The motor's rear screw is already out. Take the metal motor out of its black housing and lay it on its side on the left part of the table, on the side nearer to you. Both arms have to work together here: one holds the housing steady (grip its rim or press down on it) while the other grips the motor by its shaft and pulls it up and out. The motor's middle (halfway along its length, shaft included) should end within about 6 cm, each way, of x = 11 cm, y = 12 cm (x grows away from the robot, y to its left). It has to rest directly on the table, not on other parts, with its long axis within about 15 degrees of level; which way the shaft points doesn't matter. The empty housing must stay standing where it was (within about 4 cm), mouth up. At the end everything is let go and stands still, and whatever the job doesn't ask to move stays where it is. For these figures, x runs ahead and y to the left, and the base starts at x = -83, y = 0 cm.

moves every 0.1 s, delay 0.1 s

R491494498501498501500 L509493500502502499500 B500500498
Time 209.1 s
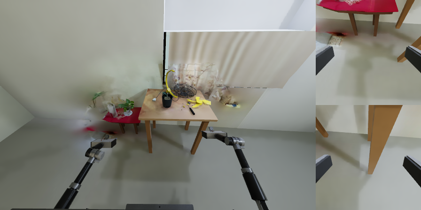C539 R606693393503567574600497498082e608654248 L392701381498567574600502501082e389657236 E500539

R481488495502496502500 L519487498503505499500
R470480492504494502500 L532479497505508498500
R461475489505491502500 L542472497507510498500
R459472488506491503500 L544471496507511498496
R458472488506491503500 L544471497507511497496
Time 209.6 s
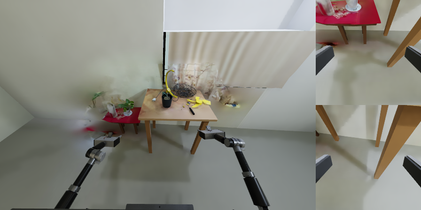C539 R591682389492561579600500510082e608655243 L410687382512558580599497487080e388657234 E500539

R458473488505491503494 L543471497507511497500
R459473488505491503494 L544470496507511497500
R458472488505490503500 L544470496507511498495
R459473488505491503500 L544471496507511498495
R458472488506491502500 L545470496508511497500
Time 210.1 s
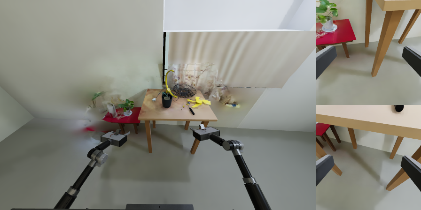C539 R569666384476551583596502527077e608656239 L433671380532546583594494467075e385656234 E500539

R458473488505491502500 L544471497508510497500
R459473488505491503494 L544471496507510497500
R458472488506490503494 L544469496507511497500e488498516
R458472488505490503500 L544470496507511498495e487497519
R459472488505491503500 L544471496508511498495
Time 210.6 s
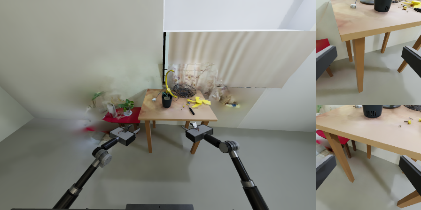C539 R547652378459540582590502544072e607656239 L457655378550533580586494449072e382656241 E500539

R459471488506491503500 L545470496508511497500
R458472488506491503500 L544470496507510497500
R459472489505491502495 L544470496507511497500
R459472488505490502495 L544470496508511497500e495494530
R467477491504492502500 L534476497507508499495
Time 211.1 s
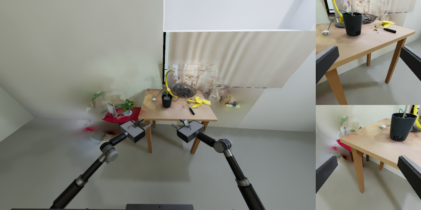C539 R525636372444529578581500559068e605656243 L481638377567517572574497432071e381654252 E500539

R475483493503494502500 L526484497504506499495
R487491496502497501500 L513492498502503499500
R496498498 L504498498
L501501498
L500502498
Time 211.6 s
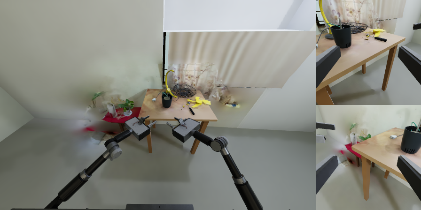C539 R519632370440526576578499562068e604656247 L487633376571514569570499429066e381653259 E500539

L500501498
L501501498
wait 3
B505499500
B510498500
B514497500
B518496500
B519495500
B519495500
B519495500
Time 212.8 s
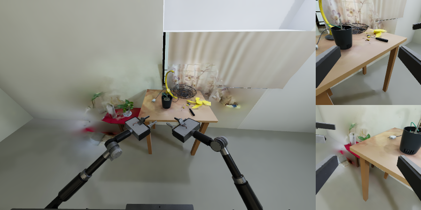C539 R521633370440526575578499563068e606656246 L489634376571514570570499429066e383654258 E500539

B519495500
B519495500
B519494500
B519494500
B519494500
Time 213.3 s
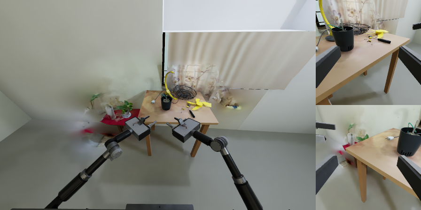C539 R522632371439526575578499563068e608655247 L491633376570514570571499429066e385653258 E500539

B519495500
B519495500
B519495500
B519495500
B519495500
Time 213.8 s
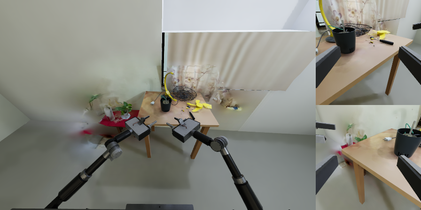C538 R520634374440526576578499562068e605658250 L488635380571514569570499429066e382655262 E500539

B519495500
B519495500
B519495500
B519495500
B519495500
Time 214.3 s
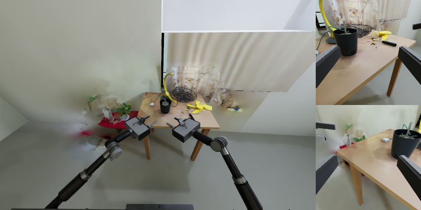C539 R522632370440526575578499563068e607656246 L490633376571514570570499429066e384653258 E500539

B519495500
B519495500
B519495500
B519495500
B519495500
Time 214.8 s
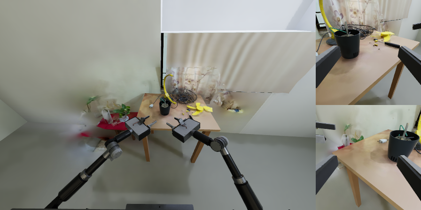C540 R521633371439526575578499563068e607657247 L490635376570514570571499429066e384654258 E500539

B519494500
B519494500
B519494500
B519495500
B520495500
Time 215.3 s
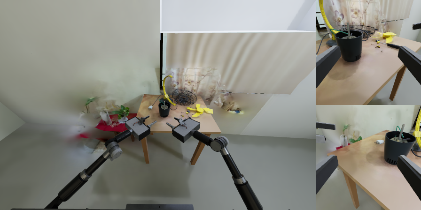C539 R521633370440526576578499562068e606657245 L490634376571514569570499429066e383654258 E500539

B520495500
B519495500
B519495500
B519495500
B519495500
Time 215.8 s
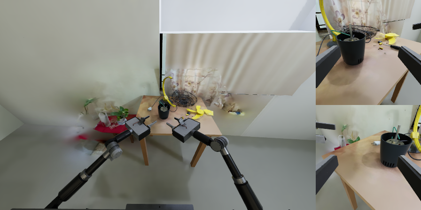C539 R520633370439526575577499563068e606657247 L488634376570514570571499429066e383654257 E500539

B519495500
B519495500
B519495500
B519495500
B519495500
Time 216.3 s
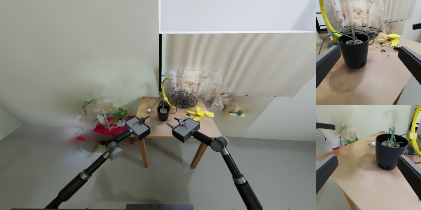C539 R522632370441526576579499562068e606656245 L491634376571514569570499428066e383653259 E500539

B519495500
B519495500
B519494500
B519494500
B519494500
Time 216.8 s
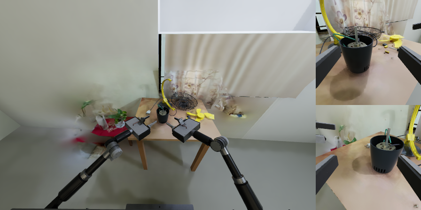C539 R521631373440526575578499563068e606655249 L489632379570514570570499429066e383652261 E500539

B519495500
B519495500
B519495500
B519495500
B519495500
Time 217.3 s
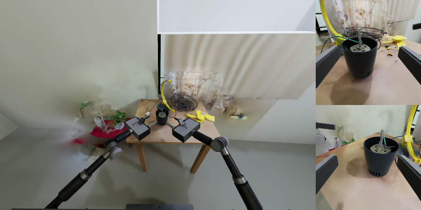C539 R521634369440526576578499562068e606658244 L489636375571514569570499428066e383655258 E500539

B519495500
B519495500
B520495500
B519495500
B519495500
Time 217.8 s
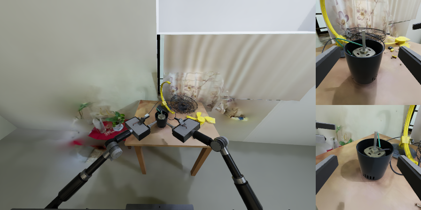C539 R519633373439526575577499564068e606657250 L487634379569514571571499430066e383654259 E500539

B519495500
B519495500
B519495500
B519494500
B519494500
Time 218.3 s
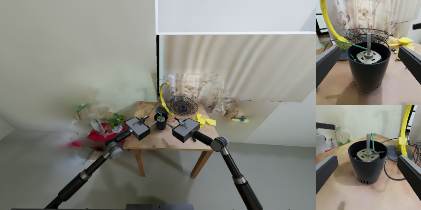C540 R521633371440526575578499563068e606657247 L489634377570514570570499429066e383654258 E500539

B515496500
B510497500
B505498500
hold
hold
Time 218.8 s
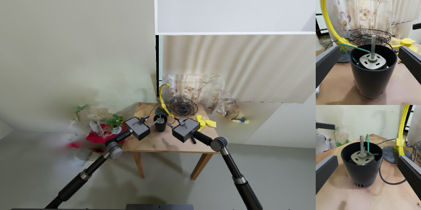C539 R521637373439526575578499563068e607661250 L490639379570514570571499429066e384658260 E500539

hold
R496503503500500500489 L504503503500500500492
R492506506500500500489 L508506506500500500492
R491506505 L509506507
R491505505499500501482 L508505506500501500484
R492506505499500501482 L508505505500501500485
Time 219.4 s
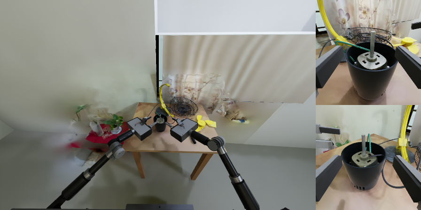C539 R517639375439526575577500563046e605661251 L493642381571514570570499429049e387658261 E500539

R493505504500500500494 L507505505500500501495
R494504504 L507504505
R494503504 L506503504
R494503503 L505503504
R495503502 L505503504
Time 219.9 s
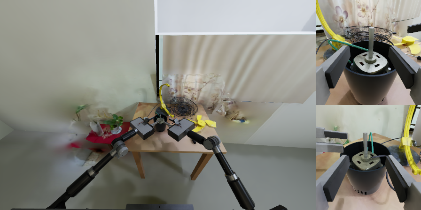C539 R514642377439526575578500563041e602661252 L496644383570515569570499429044e389658263 E500539

R496503502 L504502503
R496503503 L504502502
R496503502 L504502503
R497502501 L503502502
R498501501500500500490 L502501501500500500492
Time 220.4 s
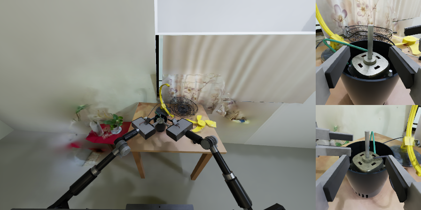C539 R512643378439526575578500563041e601661253 L498646385570515569570499429044e391658264 E500539

R498501502500500500490 L502501502500500500492
R497502502 L503502502
R497502502 L503502502
R498502502 L503501502e498499504
R498501502 L502501502e498499504
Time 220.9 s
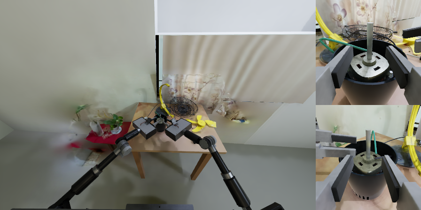C539 R511644379439526575578500563032e600661253 L500646385570514569570499429037e392658265 E500539

R497502501 L502502502
R497502501 L503502502
R498502501 L503502501
R497502502 L502501501
R497501501 L502501502
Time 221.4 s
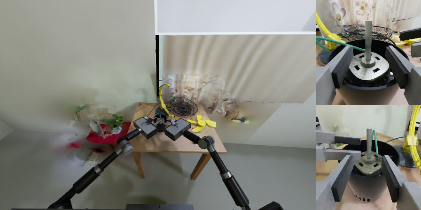C539 R510645380439526575578500563032e599661254 L501647386571515569570499429037e393658266 E500539

hold
hold
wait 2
R500501500 L501500501
R500503501 L502500502501500499500
R500503500 L502500502
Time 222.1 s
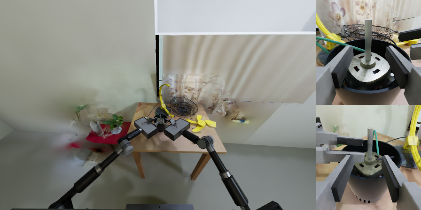C539 R509646380439526575578500563032e599661254 L502647387571514569570499429037e394658267 E500539

R500502500 L502501502
R500502500 L502501503
R500502500 L502500502
R500503500 L502500502
R500503500 L503500503
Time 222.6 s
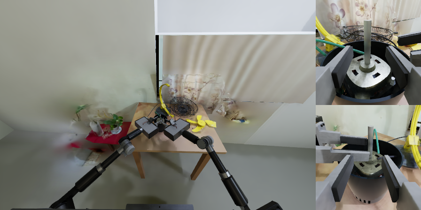C539 R509646381439525575578500563032e599661254 L503648388571513569570499429037e395658268 E500539

R500502500 L502501502
R500502500 L502500502
R500503499 L502501503
R500503499 L502500502
R500502500 L502500502
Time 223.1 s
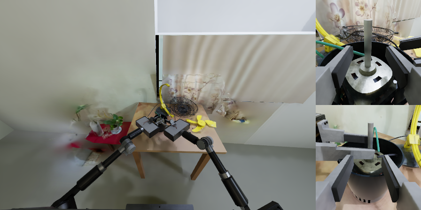C539 R509647381439525575578500563032e599661254 L504648389571513569570499429037e396657269 E500539

R500502500 L503501503
L502500502
R500502500 L502500502
R500502500 L502500503
R500502500 L502501502
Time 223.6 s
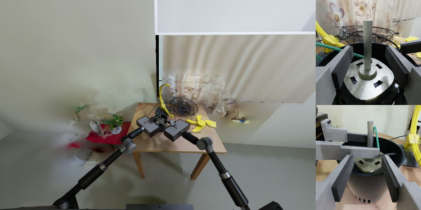C539 R509648381439525575578500563032e599661253 L505648390571513569570499429037e397657270 E500539

R500502500 L502501502
R500503500 L502500503
R500500500 L500500500
R500500500 L500500500
hold
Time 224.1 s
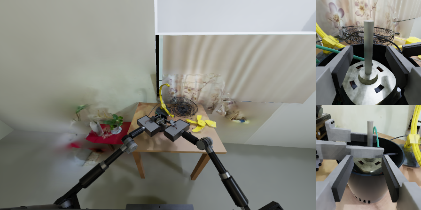C539 R509648381439525575578500563032e600661253 L506648391571513569570499429037e397657270 E500539

hold
R500502500
R500502500
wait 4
L501500502500500500487
L502501505499499500487
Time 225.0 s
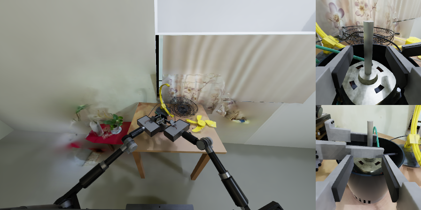C539 R509648381439524575578501563032e600661253 L506649391571514569570499429028e398657271 E500539

L502501503499499500472
L501499500500500500474
L500500500500500500493
L500500500500500500493
L500500500500500500493
L500496500
L500492500
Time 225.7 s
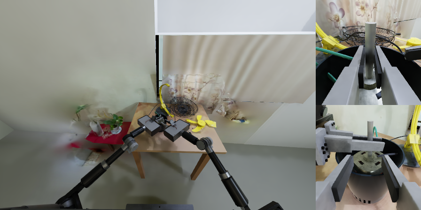C539 R509648381439524575578501563032e600661253 L506648392570514570571499429008e399656271 E500539

L500486501
L500480501
L499471501
L499465502
L500460501
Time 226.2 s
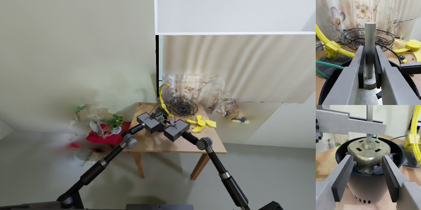C539 R509648381439524575578501563032e600661253 L506638393570516570571499429008e399655275 E500539

L500458501
L500459501
L501459500
L501464500
L500470500
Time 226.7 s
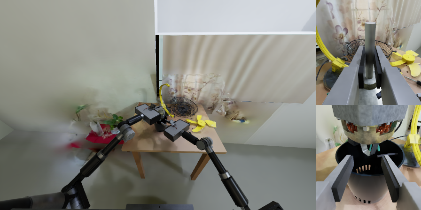C539 R509648381439524575578501563032e600661253 L506619393570516570571499429008e401652282 E500539

L500483500
L500494501
L500499501
L500498500
L500498500
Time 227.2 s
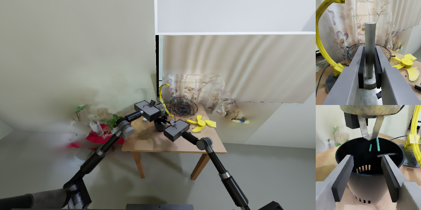C539 R509648381439524575578501563032e600661253 L506615393570515570571499429008e402650284 E500539

L500498500
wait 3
R500498499 L494499499499499501493
R500495499 L488500498497498503493
R501494499 L486500497497497503493
R501495500 L490499497498497502493
R502494499 L490501497498497502493
R502493497 L488500497497497502493
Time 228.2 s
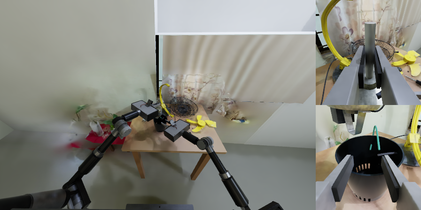C539 R509647380439526575577500563032e599661253 L500615391566522572574499433008e401650284 E500539

R503492496 L487500497496497502493e494498503
R503493496 L487500497497497502493e493497504
R503493497 L487501498497497503493
R503492496 L486501497497497503493
R503493497 L488499497498498502493
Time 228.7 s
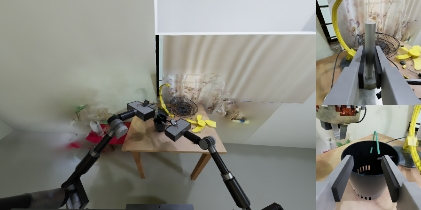C539 R510643378439526575577500564032e600661252 L492615390560530574578499437008e399650285 E500539

R505495494 L488502497496497502493
R508495491 L487504498496496503493
R509495490 L488503498496496503493
R509496490 L488504497496496503493
R509496490 L488503497496496503493
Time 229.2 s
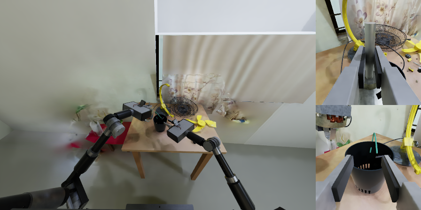C539 R514640373439526575577500563032e602662249 L485617388553538576582499443008e399649286 E500539

R508496491 L489503497496497502493
R508496492 L491504498496497501493e496498503
R508495491 L491508498496496502493
R509495490 L491508498496496503493
R509496490 L492508498496497502493
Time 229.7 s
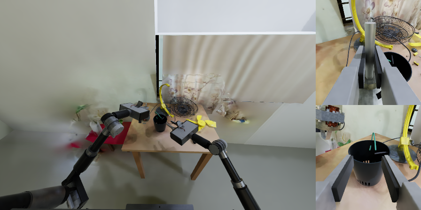C539 R519638368439526575577500563032e606662245 L480621387545547576586498449008e400649287 E500539

R508496490 L492508498496497502493
R507496491 L492508498496496502493
R508496491 L493508498496496501493
R509496491 L494511498495497501493
R509496490 L494512499495497502493
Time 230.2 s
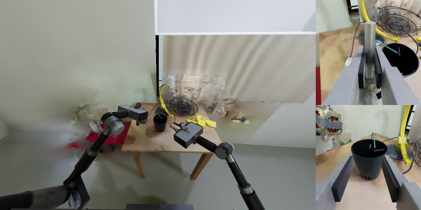C539 R523636363439526575577500563032e609662241 L476625386539554574589497455008e401648287 E500539

R508495490e502500489 L494511499495496502493
R509495490e501500488 L494511498495496502493
R508496491 L495510498496496501493
R506497493 L494510499496496501493
R505497495 L494512498495496502493
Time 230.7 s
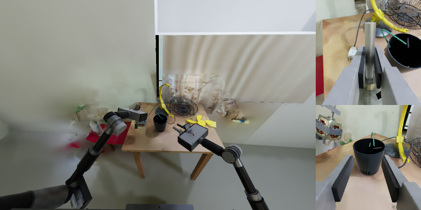C539 R527634358439526575577500563032e611662237 L472631385532562572593496462008e403648288 E500539

R504498495 L494512498495496502493
R504498495 L494513498495496502493e498498503
R505498495 L494513499495496502493e497498504
R504498496 L496509499497497501493
R502499498e495501495 L495508499497497501493
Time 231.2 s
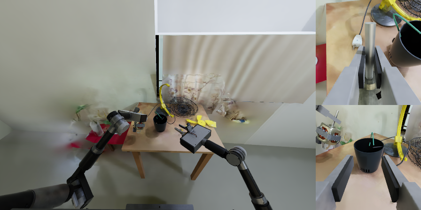C539 R529632356439526575577500563032e613662235 L469637385524568569595496470008e405648289 E500539

Re493501496 L494512498495496502493
L494513498495496502493
L494512498495496501493
L493512498495496502493e497497505
L495509499496497502493e495496506
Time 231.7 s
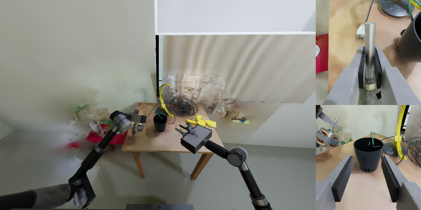C539 R530632356439526575578500563032e612662234 L466644383517575563597496478008e406647289 E500539

L495509499496497501493
L494512499495496501493
Re493501497 L494513498495496502493
Re492501496 L494512498495496502493
L494513498495496502493
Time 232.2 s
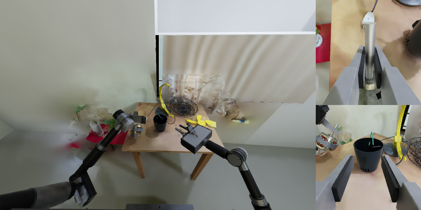C539 R530632355439526575577500563032e611662233 L463649383511581558599498484008e406646291 E500539

L495509499496497501493e495496506
L497510500495498501493e495494509
L496512501493498502493
L496514500492498502493
L497513500492498502493
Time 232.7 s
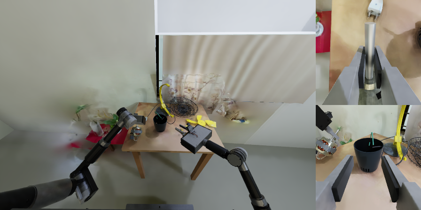C539 R530632355439526575578500563032e610662233 L460656382506587548599499489008e407643294 E500539

L497510500494499501493
Re493501497 L499509502494500501493e497491511
Re492501496 L500513502491500501493e498488515
L499512503490499501493
L498511502491499501493
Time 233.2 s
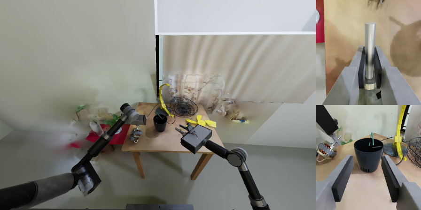C539 R530632355439526575577500563032e608662232 L460663383503594534600500491008e408639300 E500539

L500510503491500501493
L500511504490500501493e500484517
L500510504491500501493e498483518
L498508503492500502493
L499506503492500501493
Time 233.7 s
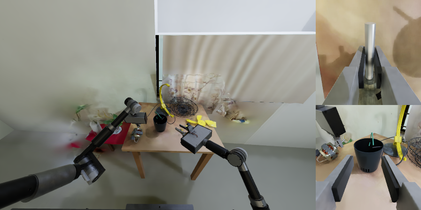C539 R530632355439526575577500563032e608662232 L461667385503598519600499491008e410632307 E500539

Re493500497 L499507503492500501493
Re493500497 L500506502493500501493
L500506502494500501493e497485513
L500505502494500501493e495485513
L497503502496500501493
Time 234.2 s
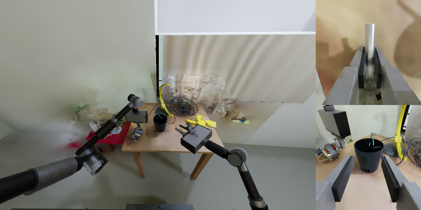C539 R529632355439526575577500563032e606662231 L461671386502600506600499492008e412625312 E500539

L499503501497501501493
L499504501496501501493
L499504501495500500493
L499504500496500500493e496488509
Re493500497 L499504500496500501493e495488509
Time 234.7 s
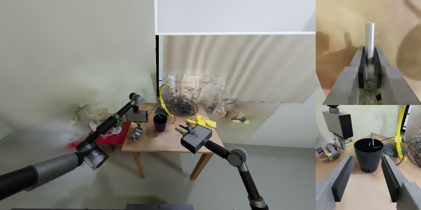C539 R530632355439526575577500563032e606662231 L461673387501600499600498490008e413620316 E500539

Re492500497 L497504501496500502493
L499503501497501501493
L500503500496500500493
L500502500
L499502500497500500493e497490506
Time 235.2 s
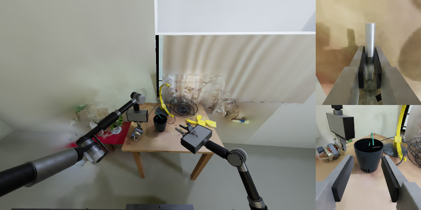C539 R530632355439526575577500563032e605662231 L461674387500600492600500491008e414614320 E500539

L499504500497500501493e498487508
L498504501497500501493
L499503501496500501493
L499502500497500501493
Re494500497
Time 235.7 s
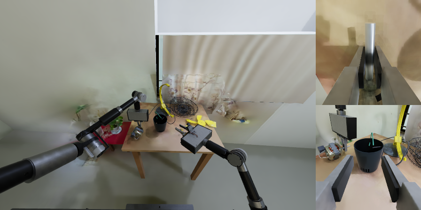C539 R530632355439526575578500563032e604662230 L461675388499599487600500491008e415609322 E500539

Re494500497
hold
hold
hold
L500501500500500500517
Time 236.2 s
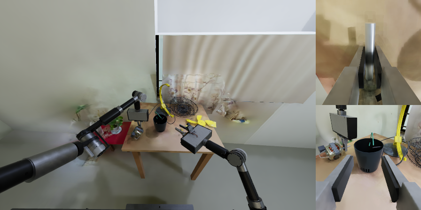C539 R530632355439526575577500563032e603662230 L461675388499599487600500491008e415609323 E500539

L500500500500500500517
L500500500500500500506
hold
hold
hold
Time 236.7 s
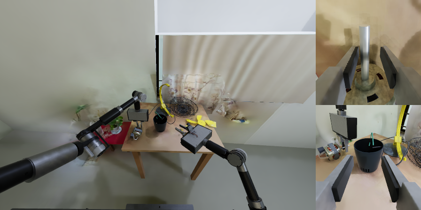C539 R530632355439526575578500563032e603662230 L461675388499599487600500491024e415609323 E500539

L500489500501500500500
L500480500502500500500
L500468501504500499512
L501457501506500499512
L500455501507500499511
L500455502507500499509e488490506
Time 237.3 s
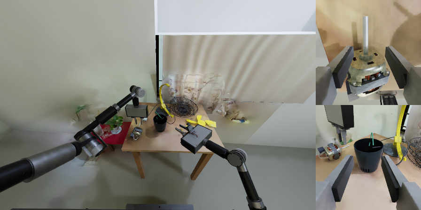C539 R530632355439526575578500563032e603662230 L461658387500600495600499490043e412608323 E500539

L500464502505500499506e490488507
L499474502503500500500
L500486501
L500497500
hold
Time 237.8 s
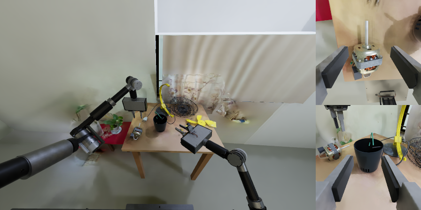C539 R530632355439526575578500563032e603662230 L461646388501600500600499490048e409605325 E500539

hold
hold
hold
hold
hold
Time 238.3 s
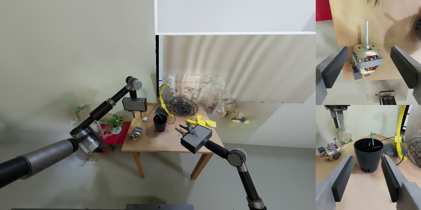C539 R530632355439526575577500563032e603662230 L461646388501600500600499491048e409605325 E500539

hold
hold
hold
hold
hold
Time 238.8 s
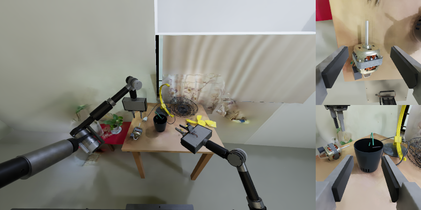C539 R530632355439526575577500563032e603662230 L461646388501600500600499491048e409605325 E500539

hold
hold
hold
hold
hold
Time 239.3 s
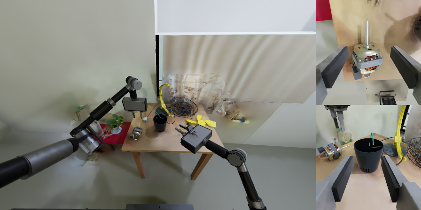C539 R530632355439526575577500563032e603662230 L461646388501600500600499491048e409605325 E500539

done
